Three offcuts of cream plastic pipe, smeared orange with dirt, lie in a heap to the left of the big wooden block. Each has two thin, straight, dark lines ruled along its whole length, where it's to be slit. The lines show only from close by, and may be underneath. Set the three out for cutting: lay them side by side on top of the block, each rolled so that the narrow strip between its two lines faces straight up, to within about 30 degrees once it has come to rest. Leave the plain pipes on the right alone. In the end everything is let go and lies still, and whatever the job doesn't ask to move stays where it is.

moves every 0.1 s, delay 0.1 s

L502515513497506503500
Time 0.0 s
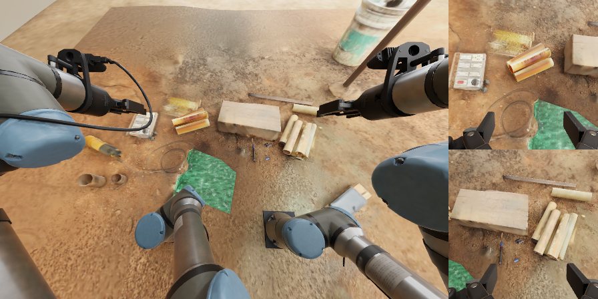C565 R584583320500588548600502495088 L418585329503587548600500493088

L503530527494511506500
L505547541490517508500
L505551545489519509500
L506555548489521510500
L506554549489521510500
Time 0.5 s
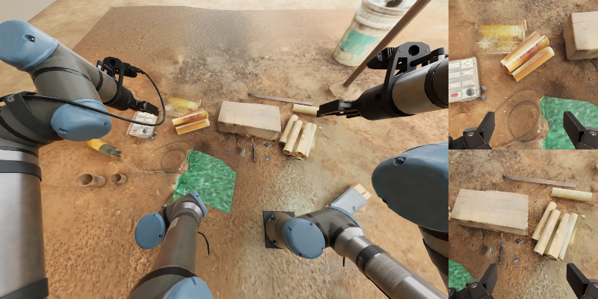C565 R584583320500588548600502495088 L420601343503593537596508472088

L505554549489520510500
L505554549489520510500
L505554548489520510500
L506554549489521510500
L506553549489521510500
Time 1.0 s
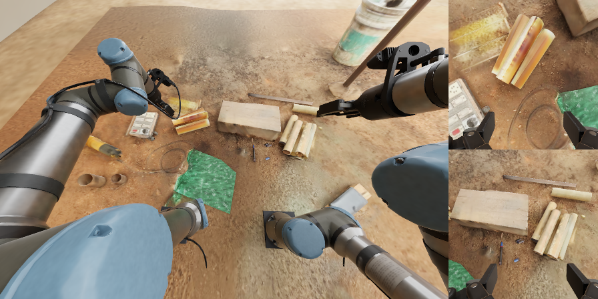C565 R584583320500588548600502495088 L422626365497598520580514441088

L505554549489521510500
L505553549489520510500
L505554549489520510500
L505549545490519510500
L504545540491517509500
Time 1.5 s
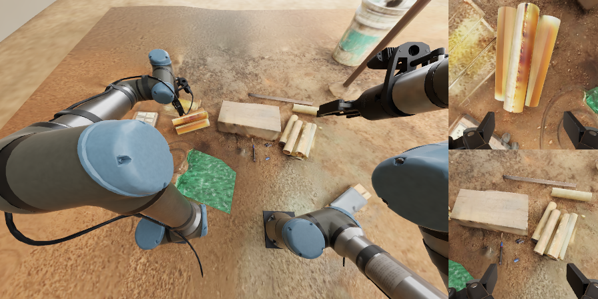C565 R584583320500588548600502495088 L425650388486599506554513417088

L502526523495510505500
L501511510498504502500
hold
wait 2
L490511497499500499500
L480522494497499499500
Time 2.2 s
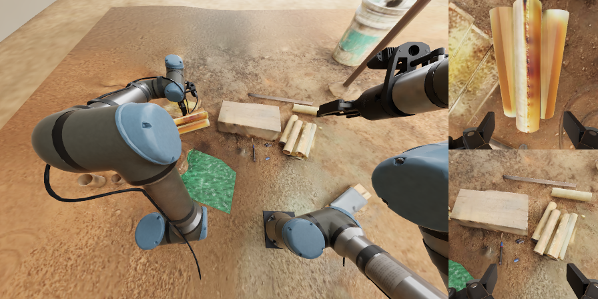C565 R584583320500588548600502495088 L425659395480598502543510410088

L472535490496499498491
L472538490496499499491
L478540492497500499491
L485538495
L491534497
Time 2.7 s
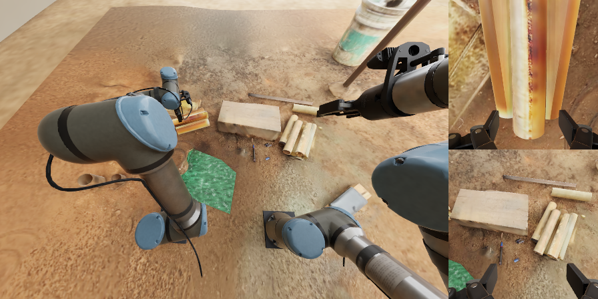C565 R584583320500588548600502495088 L415673392482598497544505410078

L494529498
L496522499
L497517498
L498509498500500500460
L499504499500500500460
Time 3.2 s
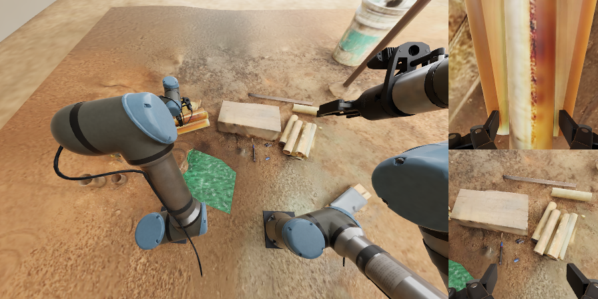C565 R584583320500588548600502495088 L413683391482598497544505410078

L500501500500500500460
L500501500500500500460
L500501500500500500460
L499501500500499500460
R488505506500500507500 L499487500500499500460
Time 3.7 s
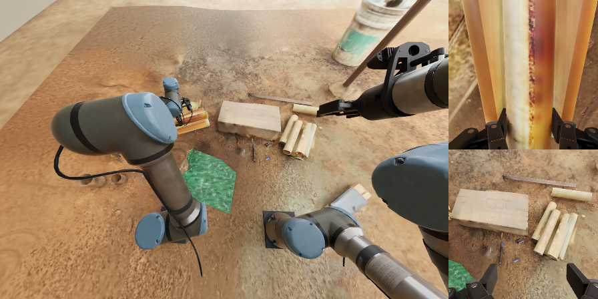C565 R584583320500588548600502495088 L412684391482598497544505410055

R476510513500500514500 L500473499
R464515520499501521500 L501451499499500499490
R460517522499501523500 L502441499
R457518523498501525500 L512437494494498493490
R457518523499501525500 L522439488490495488490
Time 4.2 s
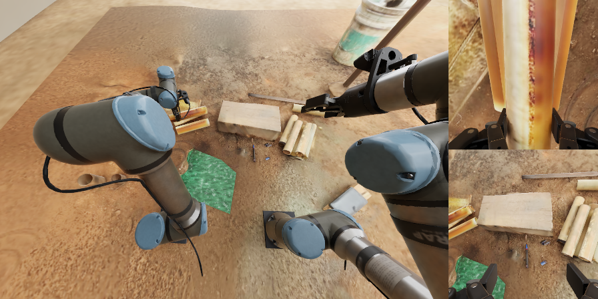C565 R571588327478585547596528495088 L413668390483598495545503411055

R457517524499501525500 L539444480482492479490
R457517524499501525500 L548449474477490474490
R457517524498501525500 L555453471473489470490
R457518523498501525500 L555455470473488470490
R458518523499501525500 L556455470473488470490
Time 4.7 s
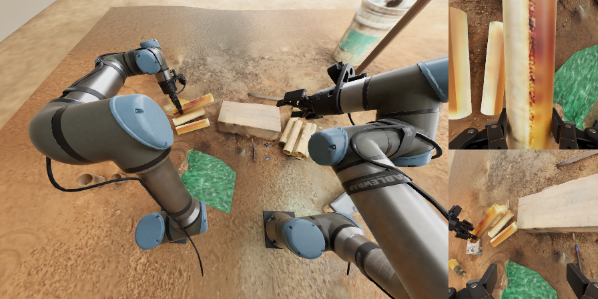C565 R551596338447571547578563493088 L432644380521591463549458424055

R458518523499501525500 L556456470473488470490
R458517523499501525500 L557461470472488469490
R457517523499501525500 L557465469471488469490
R457517523499500525500 L558471469470488468490
R457517523498500525500 L559474470470488468490
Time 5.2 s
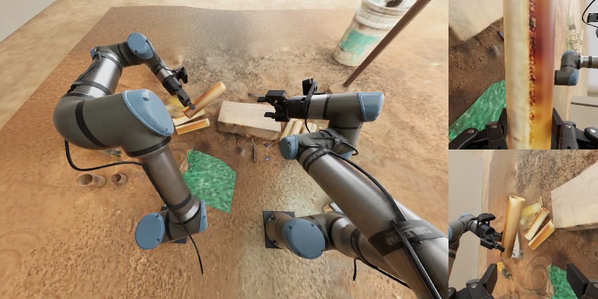C565 R532603349424545547547588491088 L458625366565546440527411462055

R461516521498500523500 L559477470471487467490
R465515518498501521500 L560476469471487467490
R480508511499500512500 L553479472473488470490
R491504504500500505500 L548481475475490473490
L528489486485494485490
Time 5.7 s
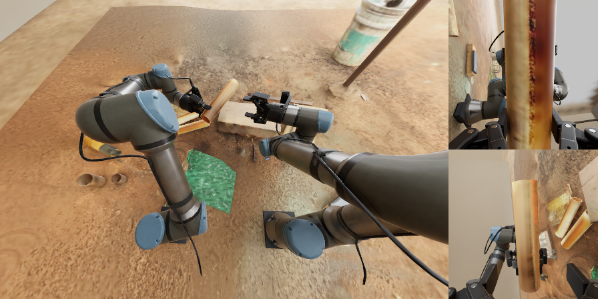C565 R517609357414521547519598489088 L484615352584480449481402508055

L512495494494498494490
hold
hold
hold
hold
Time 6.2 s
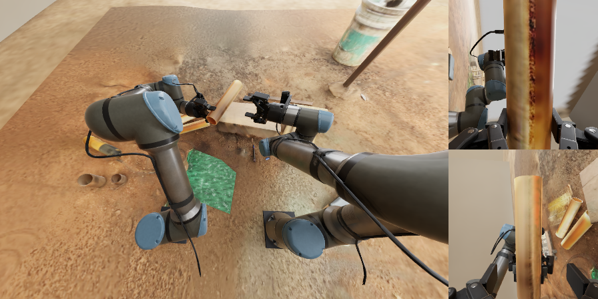C565 R517609357415521547519598490088 L489613349583468454472405516055

R498492501503500506500 L500485500496500492490
R496484502506500512500 L500471501491500483490
R495475504510500519500 L499457501486500475490
R495473504511500521500 L499454501485500472490
R494471504512500522500 L498451501484500471490
R494472503512500522500 L499451502484500470490
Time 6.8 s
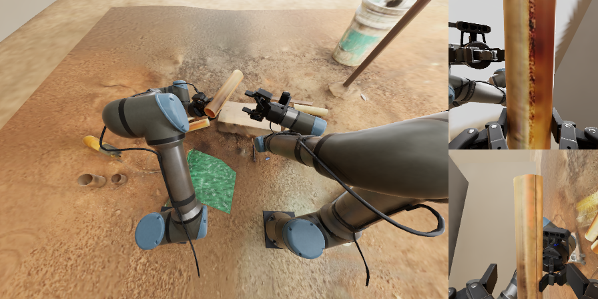C565 R515599358413495548495600503088 L489597350568437462445422530055

R494474503511500520500 L498455501485500473490
R495477503509500518500 L499460501486500476490
R497486503505500510500 L499477501491500486490
R499495502502500504500 L500491501496500494490
hold
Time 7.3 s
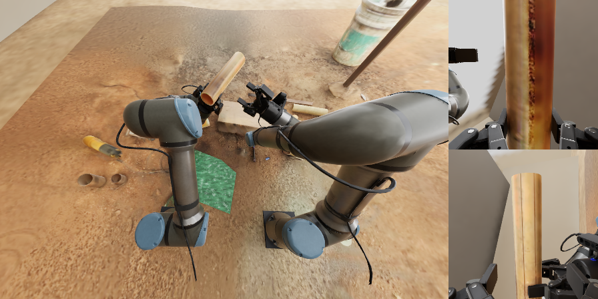C565 R513589359418466546470594516088 L488580350541412477423453543055

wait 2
R487495505502500501500
R474489510503501502500
R463484515503501502500
R463484517
R466485516
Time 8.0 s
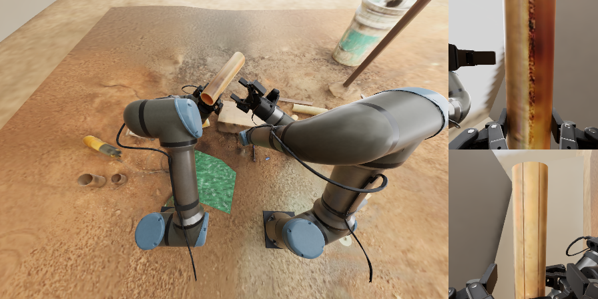C565 R504585363419463545469593519088 L488580350541412477423453543055

R469487515
R478490512
R483492509
R492497504500500500460
R496499501500500500460
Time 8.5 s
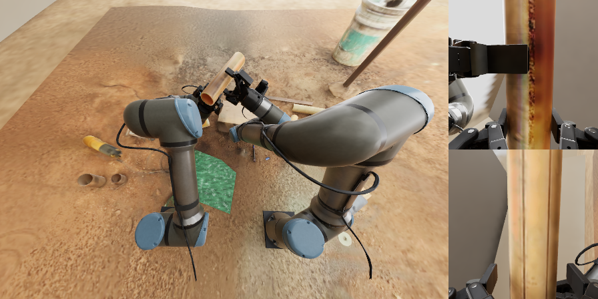C565 R493580369419463545469593520087 L488580350541412477423453543055

R500501500500500500460
R500501500500500500460
R500500500500500500460
R500500500500500500460
R500500500500500500460
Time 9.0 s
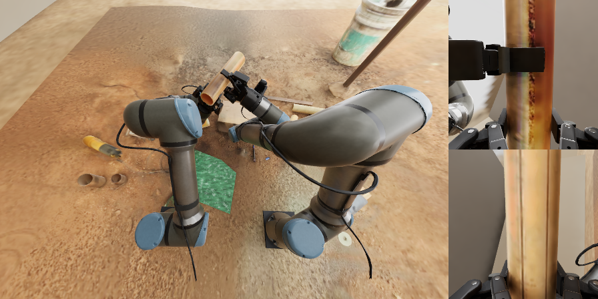C565 R493580369419463545469593520054 L488580350541412477423453543055

R500500500500500500460 L500500500500500500533
L500500500500500500533
R501502501500500498490 L491517502500500500533
R502504501499500497490 L482533503500500500526
R508515506496499488490 L473547506505501504514
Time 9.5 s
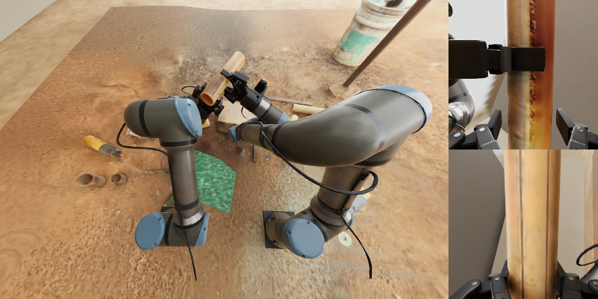C565 R493581369418464545470593519054 L487583350541412477423453543079

R513523508493499481490 L472549508509501508500
R520536514489499470490 L473547512520503518500
R523542515486499465490 L476543513526504524500
R527547517485498461490 L478538515533505530500
R526545516486498463490 L479538516534505531500
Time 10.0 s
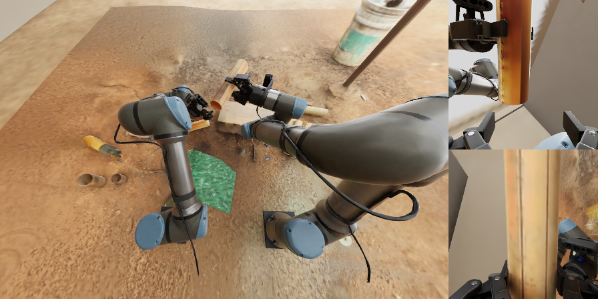C565 R500596375412506546509600503054 L475604355558433454439427530087

R517529510491499476490 L487523511523503520500
R518530511490499474490 L486522511523503520500
R521536513488499470490 L484526511526504523500
R528547517485498460490 L477536517536505533500
R529548517485498460490 L477536517536505533500
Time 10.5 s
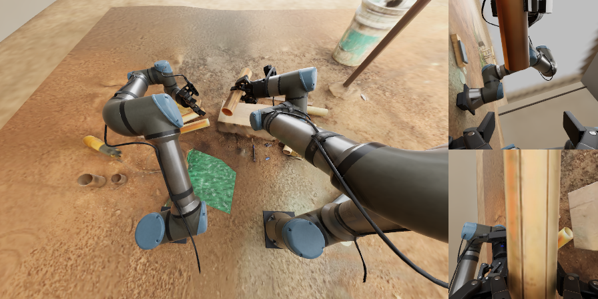C565 R510615381427556538555582484054 L468619361571486431475404494087

R528546517485498461490 L476536519536505532500
R528546517485498461490 L475537519535506532500
R527548517485498461490 L473541522535506532500
R527548518485498461490 L471544524535505532500
R522549515488498468490 L468548526535505532500
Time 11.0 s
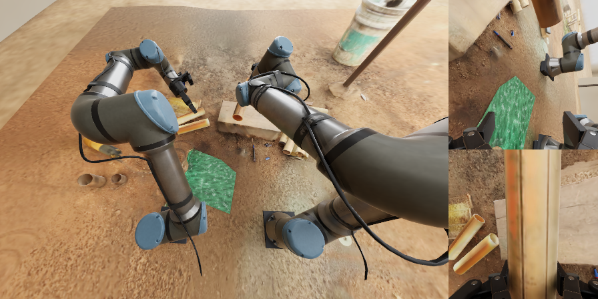C565 R523637389475596517592528472054 L456637371553558439519421441087

R517550512490498475490 L467549527535505532500
R509550505495499487490 L466550528535506532500
R504547503497500494490 L466549529535506531500
R501537500 L469544526532505529500
R500528501 L472539523529504526500
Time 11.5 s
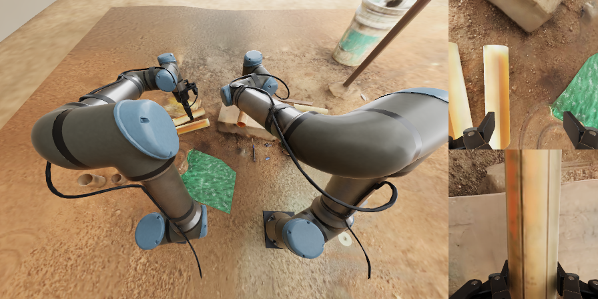C565 R528659392503600505596498473054 L441660384509598482538480410087

R500514500 L483521513517502515500
R500506500 L493508505507501506500
L500497500
L500498500
L499498500
L499498501
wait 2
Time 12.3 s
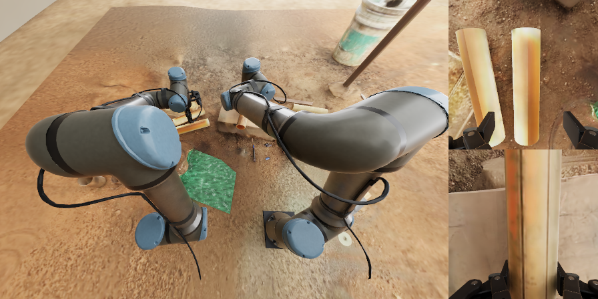C565 R528664392504600505596498473054 L435668388491600502537505407087

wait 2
R500502500 L508514504
R501504500 L516528508
R501505500 L524543512500500500495
R501506500 L524547512500500500495
R500505500500500500514 L517546509500500499494
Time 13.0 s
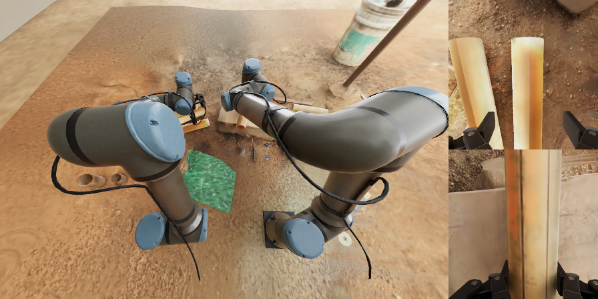C565 R529665392503600505596498472054 L440676391491600502537505407087

R500503500500500500512 L508544506
R500501500500500500512 L501537502
R500500500500499499507 L499533500
R500488499 L499524499
R499476498 L499520500
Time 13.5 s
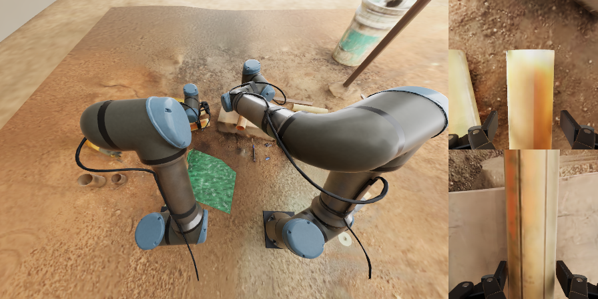C565 R529665392504600505596498473066 L444694393492600503537506407081

R498458496500500501504 L500511499499500500460
R497450495 L500505499499500500460
R496442491499500502513 L500501499500500500460
R496440489498500501510 L500501500500500500460
R496442488498500502517 L500501500500500500460
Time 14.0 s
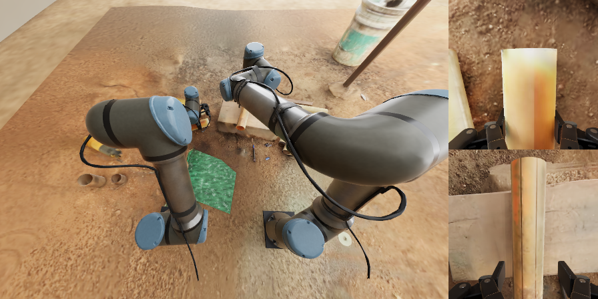C565 R528647390503600504596498473074 L443698393492600502537505407056

R496447489498500502509 L500501500500500500460
R497468493499500502508 L500502500500500500460
R499485497
R500498499
R500498500
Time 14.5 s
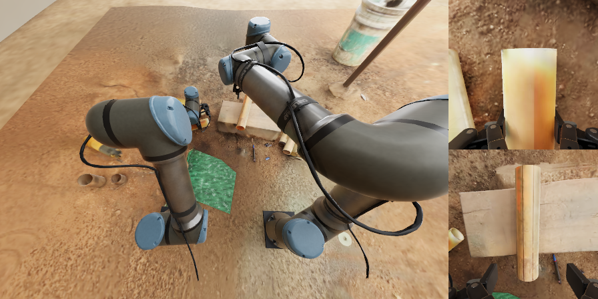C565 R527631386501600501596499473087 L443698394492600503537505407056

R500498500
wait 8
R498497494502501505500 L500488499
R495494489504502511500 L500475499
R494491482507503517500 L500454500
R493490481507503519500 L500443501
R493489479508503520500 L501433501
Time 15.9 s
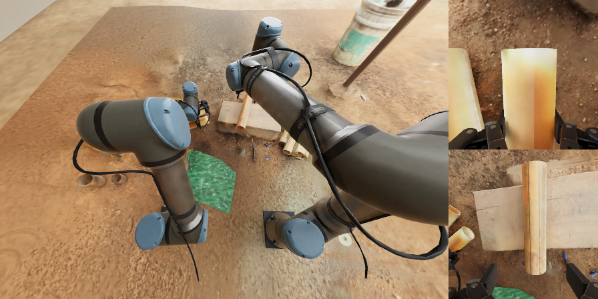C565 R525628382486599508595515471087 L443688393492600502537505407056

R492489480508503520500 L502431500499500499490
R493489479508503520500 L510433498494498494490
R493489480508503520500 L518437495489496489490
R493489480507503521500 L531443492481492482490
R492490480508503521500 L539447489476490477490
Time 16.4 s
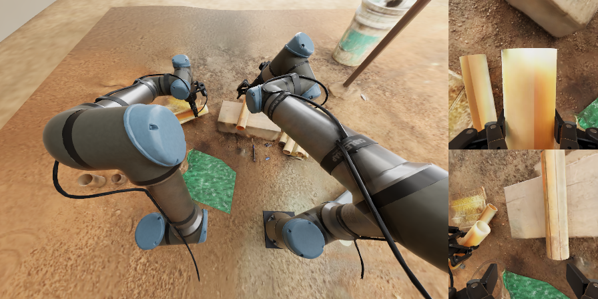C565 R521623373457588521583548471087 L448659392501600492540492409056

R493490479507503521500 L546450487471489473490
R493489479508503520500 L546453485470489471490
R493488479507503520500 L547454486469488471490
R493489479508503520500 L547456487469488471490
R493489479507503520500 L547461488469488472490
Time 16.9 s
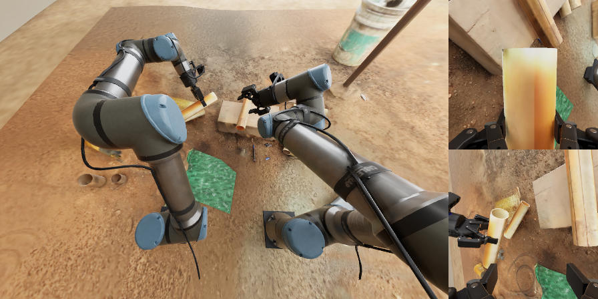C565 R518617364432565534561576476087 L468636385545576454538437433056

R494489479508503520500 L547466487470489471490
R493490480507503520500 L547473487470488471490
R493492480507503520500 L547476488470488471490
R494493482506503519500 L546478489469488472490
R495493483506503517500 L546478489469489472490
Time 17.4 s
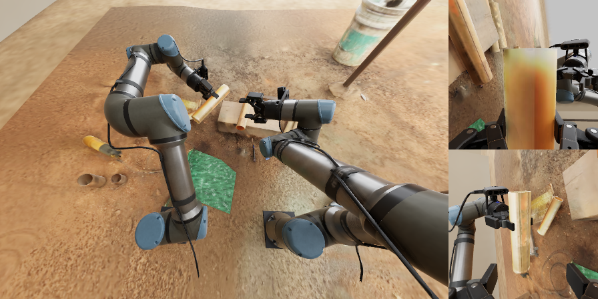C565 R515611355418536544533593485087 L490622379578520441509403479056

R497497490503501510500 L541480490472490474490
R498501496500500504500 L537482492475491476490
R499503500 L522490495486494486490
R499502501 L510497498494498494490
R499502500
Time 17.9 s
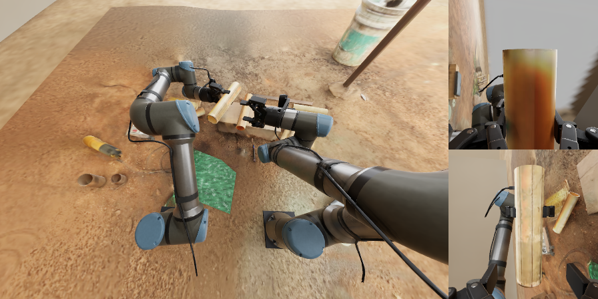C565 R514609351415524547521597488087 L505614375584471454475404514056

hold
hold
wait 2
R498492502504500506500 L500484500495500492490
R495483503508500513500 L500468500490500483490
R493477504510500518500 L499456501487500476490
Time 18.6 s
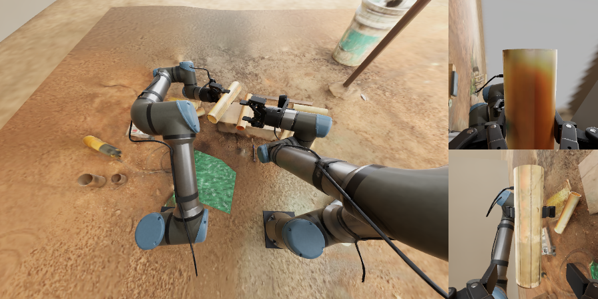C565 R514609351415523547520597489087 L505613375583469454473405515056

R493477504510500518500 L498457501487500475490
R495486503506500511500 L499473501492500484490
R498494502503500505500 L500489500497500493490
hold
hold
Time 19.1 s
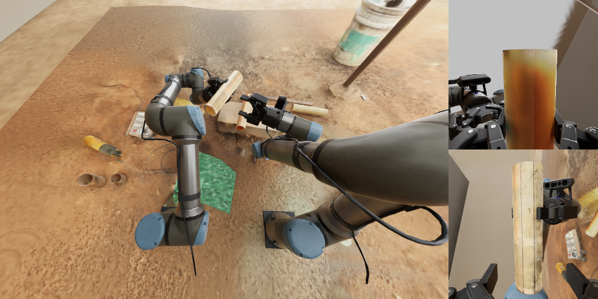C565 R511601353413498548498600501087 L505598376570440461448420529056

hold
hold
R485499505
R471499509500501499500
R459499515
R460499517
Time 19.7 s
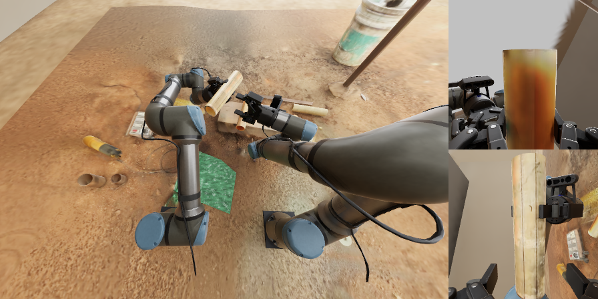C565 R505601355413498549499600501087 L505598376570440461448420529056

R464498518
R468500517
R477500514
R482500511
R491501505500501500460
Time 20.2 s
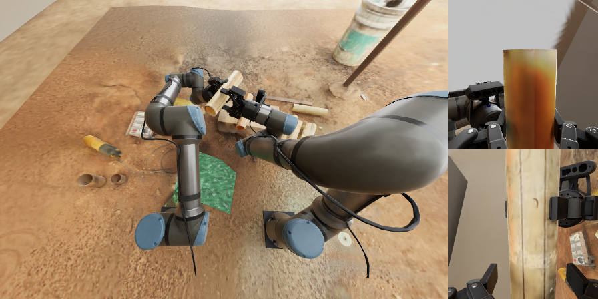C565 R491600362413499549499600501087 L505598376570440461448420529056

R496501501500500500460
R500501499500500500460
R501500500501500500460
R500500501500500500460
R500500501500500500460
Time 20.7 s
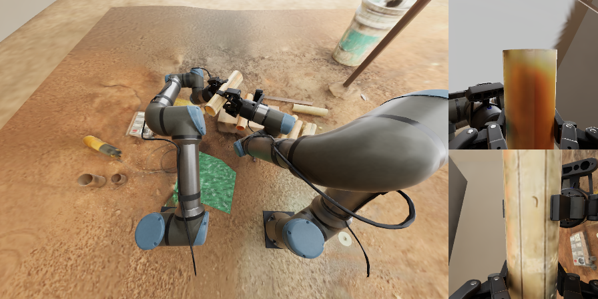C565 R489601363413498549499600501055 L505598376570440461448420529056

R500500500500500500460
R500500500500501500460
hold
hold
hold
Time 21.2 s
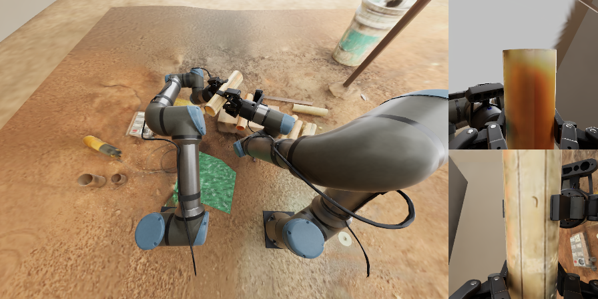C565 R489601363413498550499600502055 L505598376570440461448420529056

hold
L499500500500500500532
L499500501500500500532
R502500501500500499490 L488511510500500500532
R504501501499499498490 L477522520499500500525
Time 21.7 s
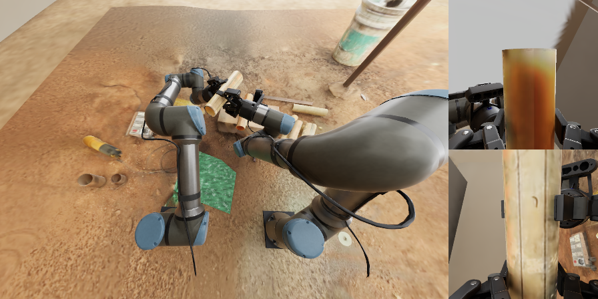C565 R489601363413499550499600501055 L505598375570440461448420529062

R513507504497499490490 L465533527503500504513
R521513506494498484490 L462535527507501508500
R535522510491498474490 L461536522517503518500
R542528513487497468490 L462537518523505524500
R546529514487497465490 L462535514529506531500
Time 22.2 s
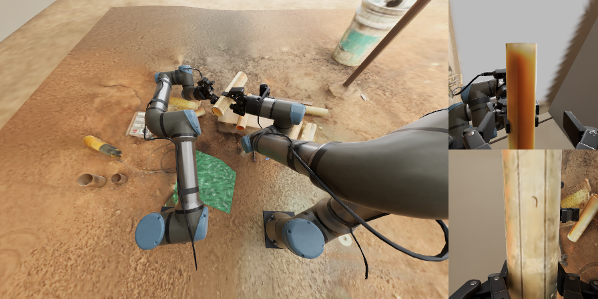C565 R498608366415524547523597492055 L489613386576457452460410518087

R531518509491497476490 L476523509518504520500
R535520509491497475490 L476520508520504521500
R539525511489497471490 L472523509524505524500
R551530515486496463490 L461532513532507534500
R550531515486496463490 L460532513531506534500
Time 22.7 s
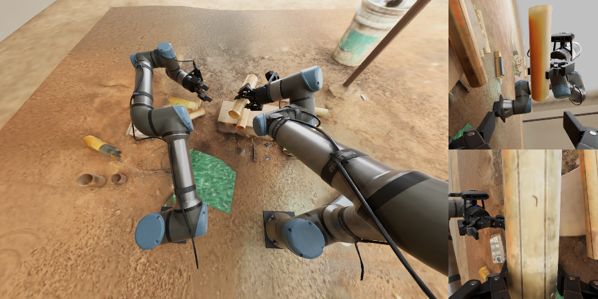C565 R516620372436569534565572477055 L476627391578511439500402482087

R551530516486496463490 L460532514532506534500
R550533516486496463490 L457534515532506533500
R548532515486496463490 L454535516532507533500
R539537512488497470490 L450540517531507533500
R532540510491498476490 L446542519532507533500
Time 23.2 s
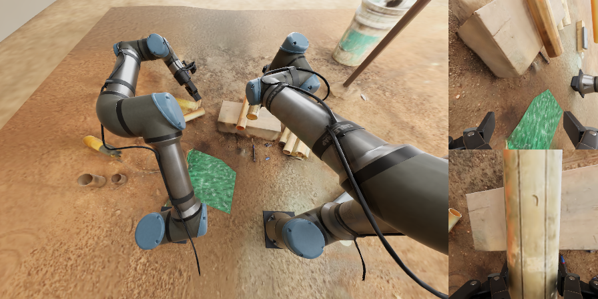C565 R537632378479597514593524471055 L458641397553570451538430440087

R518548506495499487490 L443544520532507533500
R509551503497499493490 L443543520532507533500
R501551500 L448539519528506530500
R500547500 L453535517525505527500
R499536500 L473520510515503515500
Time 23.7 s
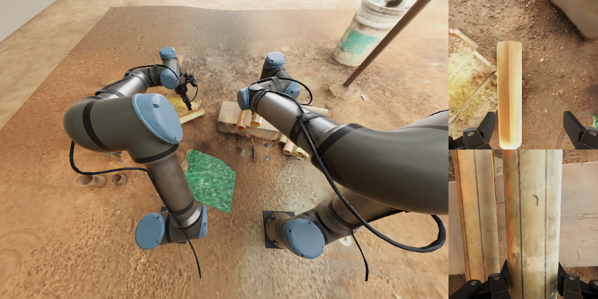C565 R546653381501600505596500472055 L433662407503600493550492414087

R499528500 L489508503507501506500
R499515500 L500497500
R500507500
hold
hold
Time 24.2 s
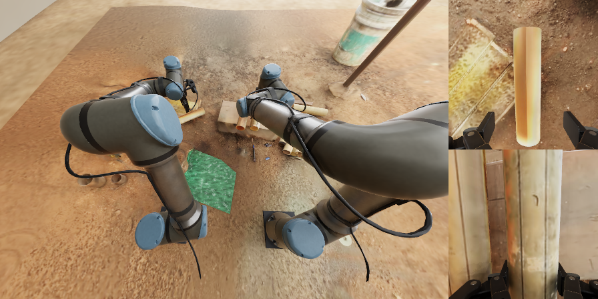C565 R546664381501600505596500472055 L426667410490599506548510413087

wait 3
R500503500 L493515497
R499505500 L486529495
R499507500 L480543494501500499493
R499507500 L480546494501500498493
R500505500500500500514 L485546496500500498493
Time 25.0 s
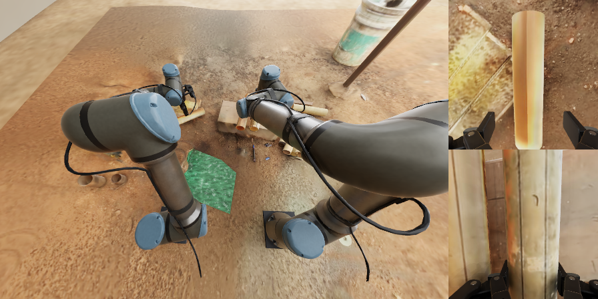C565 R546665381501600505596500472055 L421676408491599507548511413084

R500502500500500500512 L490542499
R500500500500500500512 L495535501
R500500499500500500507 L497530501
R500487499 L499523501
R500475498 L499519501
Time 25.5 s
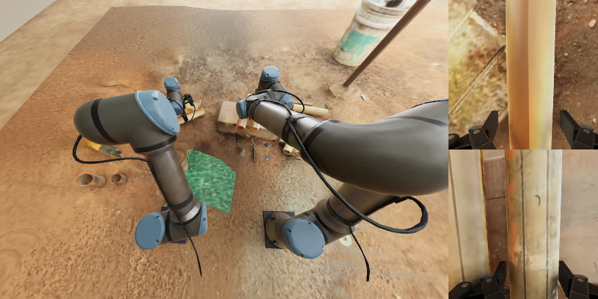C565 R546666380502600504596500472067 L418692408492599507549510413080

R499457500 L499510500500500500460
R499451500 L500505500500500500460
R499443501499500501513 L500501500500500500460
R500440501498500501513 L500501500500500500460
R500442503498500501520 L500501500500500500460
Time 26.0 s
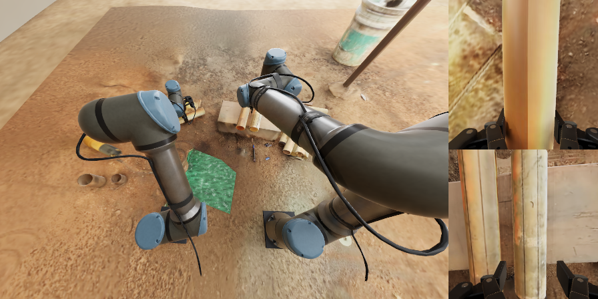C565 R546650380502600504596499472067 L417695408492599507549510413056

R501447503499500501508 L500501500500500500460
R500468502499500501507 L500501500500500500460
R500485500
R500498499
hold
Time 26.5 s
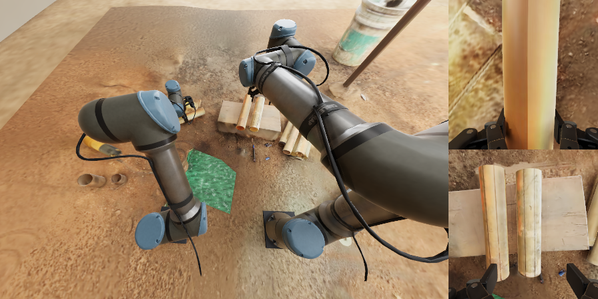C565 R545631381500600501596500472087 L417695408492599507549510413056

hold
R496496497503501506500 L500487500
R492492493505502511500 L500473500
R487488490508503518500 L500451501
R485486489508503520500 L500439502
R484486488509503521500 L503431500499500498490
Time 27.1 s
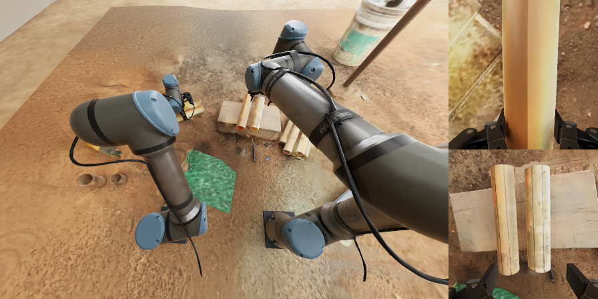C565 R542629379485599508594516471087 L417684407492599507549510413056

R485486488508503521500 L506430497497500497490
R485486487509503521500 L519435489491498490490
R485485488509503522500 L530441482485496485490
R484485488509503521500 L544449474478494477490
R485485488508503521500 L550452470475493474490
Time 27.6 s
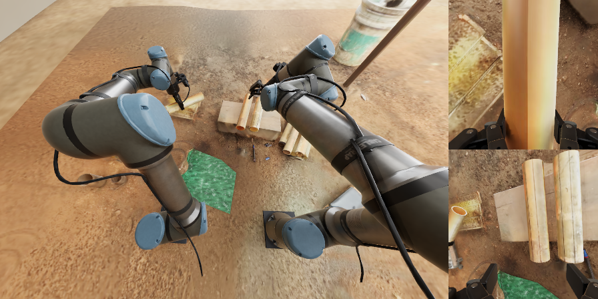C565 R535623373454586522581550471087 L425655402506600493551491415056

R485485487508503521500 L554456467472492471490
R485485487509503521500 L555457467472492471490
R485485488509503521500 L555458468472492471490
R485485488509503521500 L555458468472493471490
R485486488508503522500 L556463467471492470490
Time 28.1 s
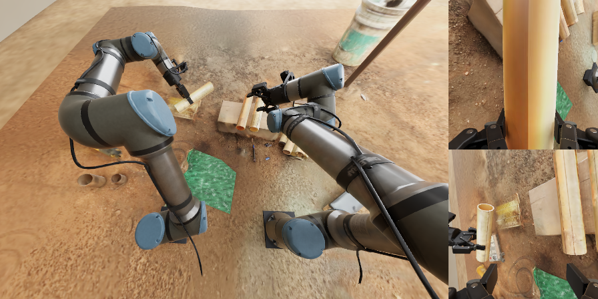C565 R528616368431563535559578477087 L450634387550575457543435438056

R485488487508503522500 L556467466470492469490
R485487487508503521500 L558473466470492468490
R486487487508503521500 L558474466470492468490
R487488489507502519500 L560477466469492468490
R488490490506502517500 L559477466469492468490
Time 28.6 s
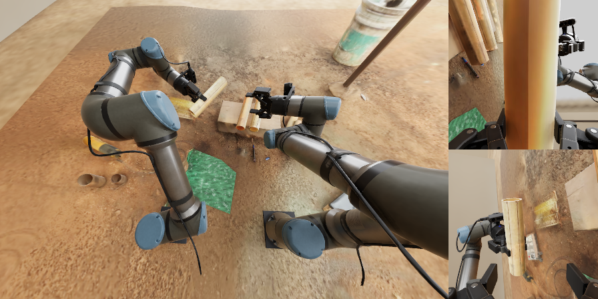C565 R521610362416531545528595487087 L476619371580516443506402482056

R492494494504501510500 L553479470472493471490
R496499497501501504500 L548481472475493474490
L528490484485496485490
L512497493493498494490
hold
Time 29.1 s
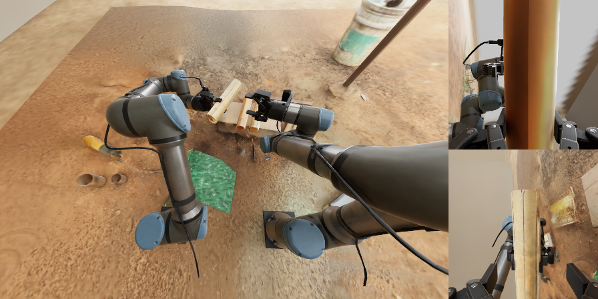C565 R519608360414519548516598490087 L496610359582465455469406517056

hold
hold
hold
R494497508495500491500
R487495515490499481500
R481491521486499472500
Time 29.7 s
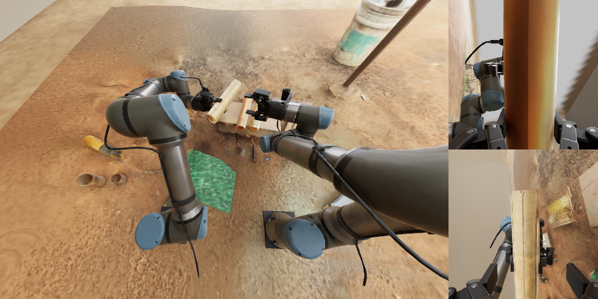C565 R518608362416526547522597487087 L496611359582465455469406518056

R480492522485499469500
R479492524484500468500
R479493524484500469500
R479503521488500477500
R479512518491500483500
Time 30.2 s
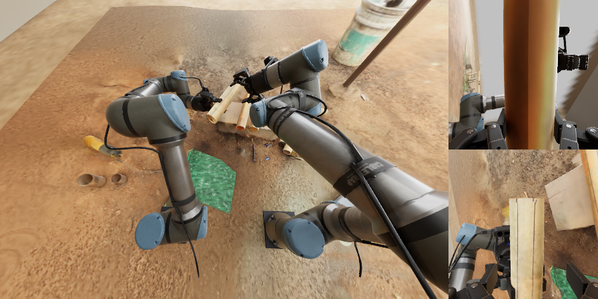C565 R510605371436569535560573467087 L496611359582465455469406518056

R480525514496500492500
R480526513498500497500
R484525509
R487520507
R494511503500500500460
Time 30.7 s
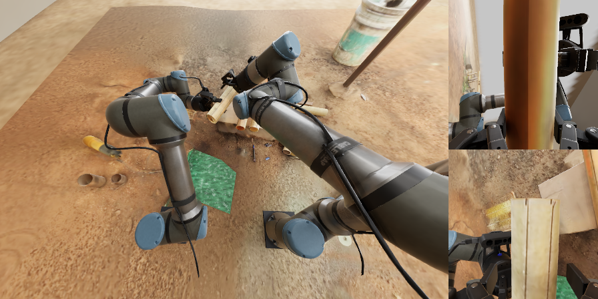C565 R500613378447579530570561463087 L496611359582465455469406518056

R499505502500500500460
R501501500499500500460
R500501500499500500460
R499500500500500500460
R499500501500500500460
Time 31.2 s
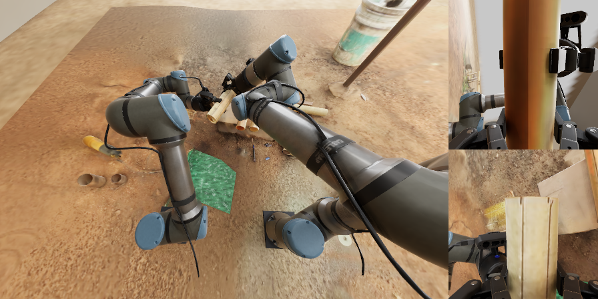C565 R499615378447579529570561462055 L496611359582465455469406518056

R499500501500500500460
R499500501500500500460
hold
hold
L501501500500500500532
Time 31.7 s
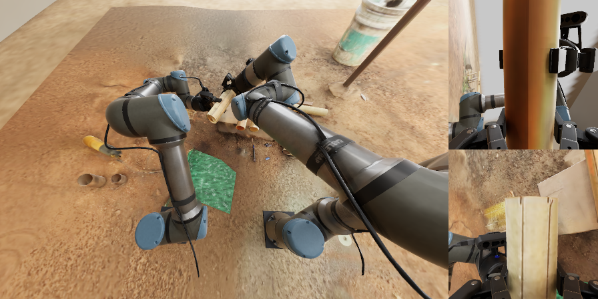C565 R499615378447580530570561462055 L496611359582465455469406518056

L500501500500500500532
R500501502 L486506505500500500532
R501502503499500498490 L472512510500500500525
R506510514497498492490 L456516514502500502513
R511517523495496486490 L451516513503500505500
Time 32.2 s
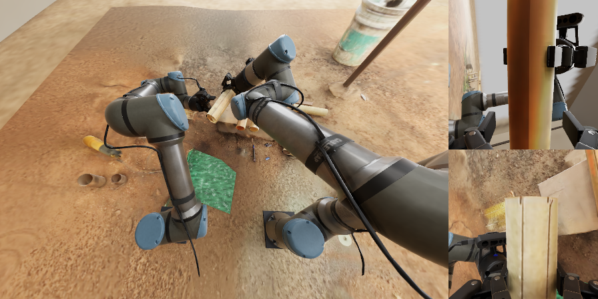C565 R499615379447580530570561463055 L492613361582465455469406517086

R517528538493493477490 L445512509507500512500
R522533546491492472490 L444509506509500517500
R524538553490492469490 L443503501513500524500
R523539552490492470490 L443500499515500527500
R519542543492493475490 L443499497516500529500
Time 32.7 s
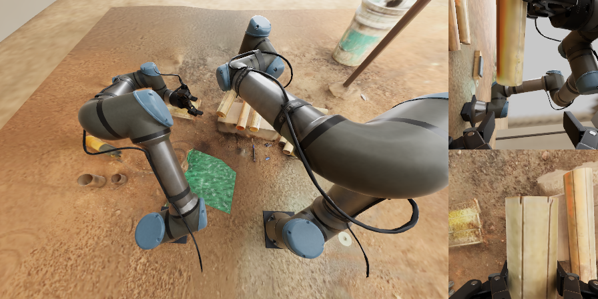C565 R508629398480597514591524466055 L465619365587492452493400504087

R515545534493494480490 L443499498516500528500
R509550517496497489490 L448500498514500525500
R504553509497498494490 L453499498512500523500
R502551501 L473499498507500514500
R501547501 L488498499503500506500
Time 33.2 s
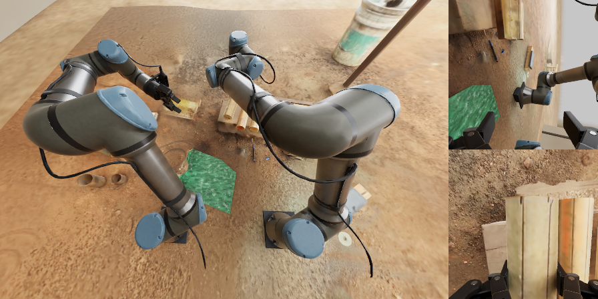C565 R512650409502600506596500471054 L442619364581537455533407482087

R501536499
R501528499
R501515499
R501508499
R501502500
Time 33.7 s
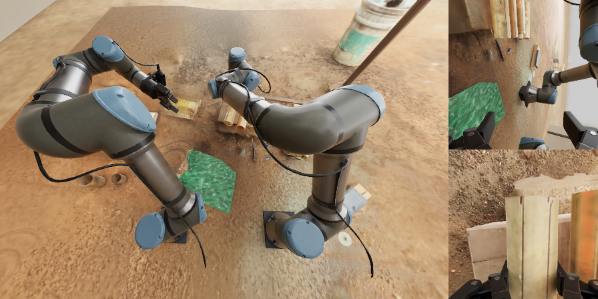C565 R512662409502600505596499472054 L440619364580540455535408481087

R501502500
hold
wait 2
R500502500
R500504500
R500506500
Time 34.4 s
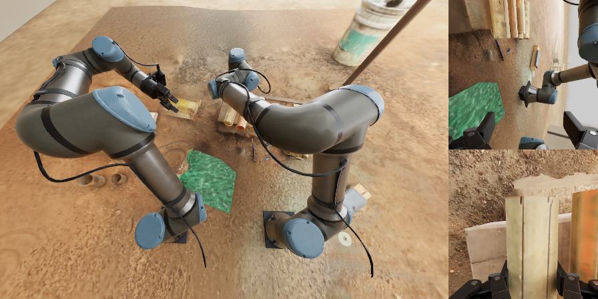C565 R513663409503600505596499472054 L440619364580540455535408481087

R500506500
R500504500501500500514
R500502500501500500512
R500501499500500500512
R499497500500500500507
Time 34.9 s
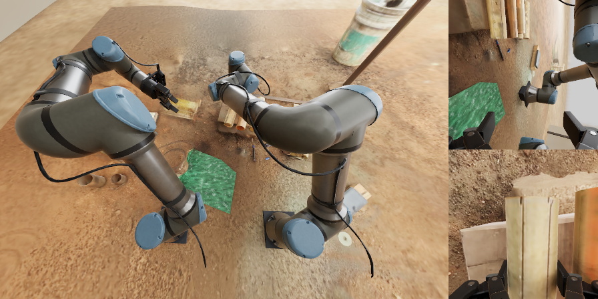C565 R513666409503600505596499472063 L440619364580540455535408481087

R499483499
R499470497
R502453489500500500505
R505448481500500501505
R510444467499500501514
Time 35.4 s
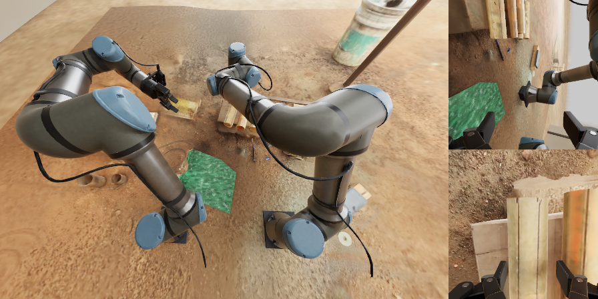C565 R513654407503600505596498472069 L440619364580540455535408481087

R513445458498500502509
R515450456497500501516
R514455460497500501508
R508474476498500501507
R503488489
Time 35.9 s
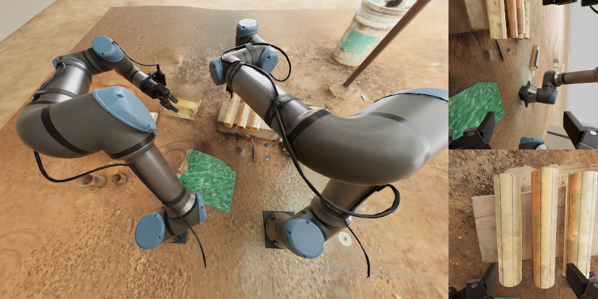C565 R519632390501600502596499472087 L440619364580540455535408481087

hold
hold
hold
hold
hold
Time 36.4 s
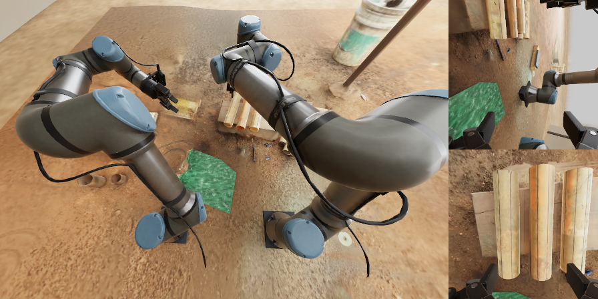C565 R519631389501600501596500472088 L440619364580540455535408481087

hold
hold
hold
hold
hold
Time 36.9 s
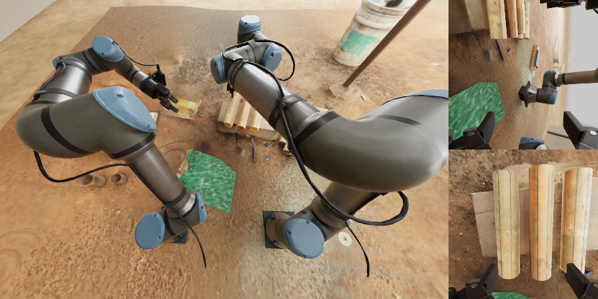C565 R519631389501600501596500472088 L440619364580540455535408481087

hold
hold
hold
hold
hold
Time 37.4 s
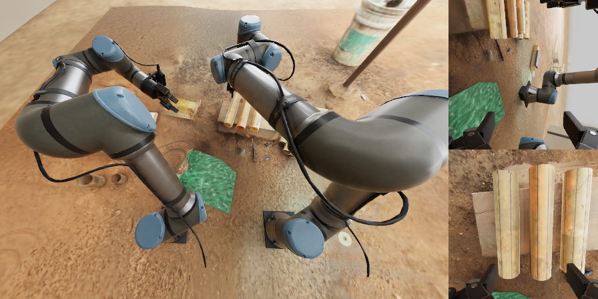C565 R519631389501600501596500472088 L440618364580540455535408481087

done
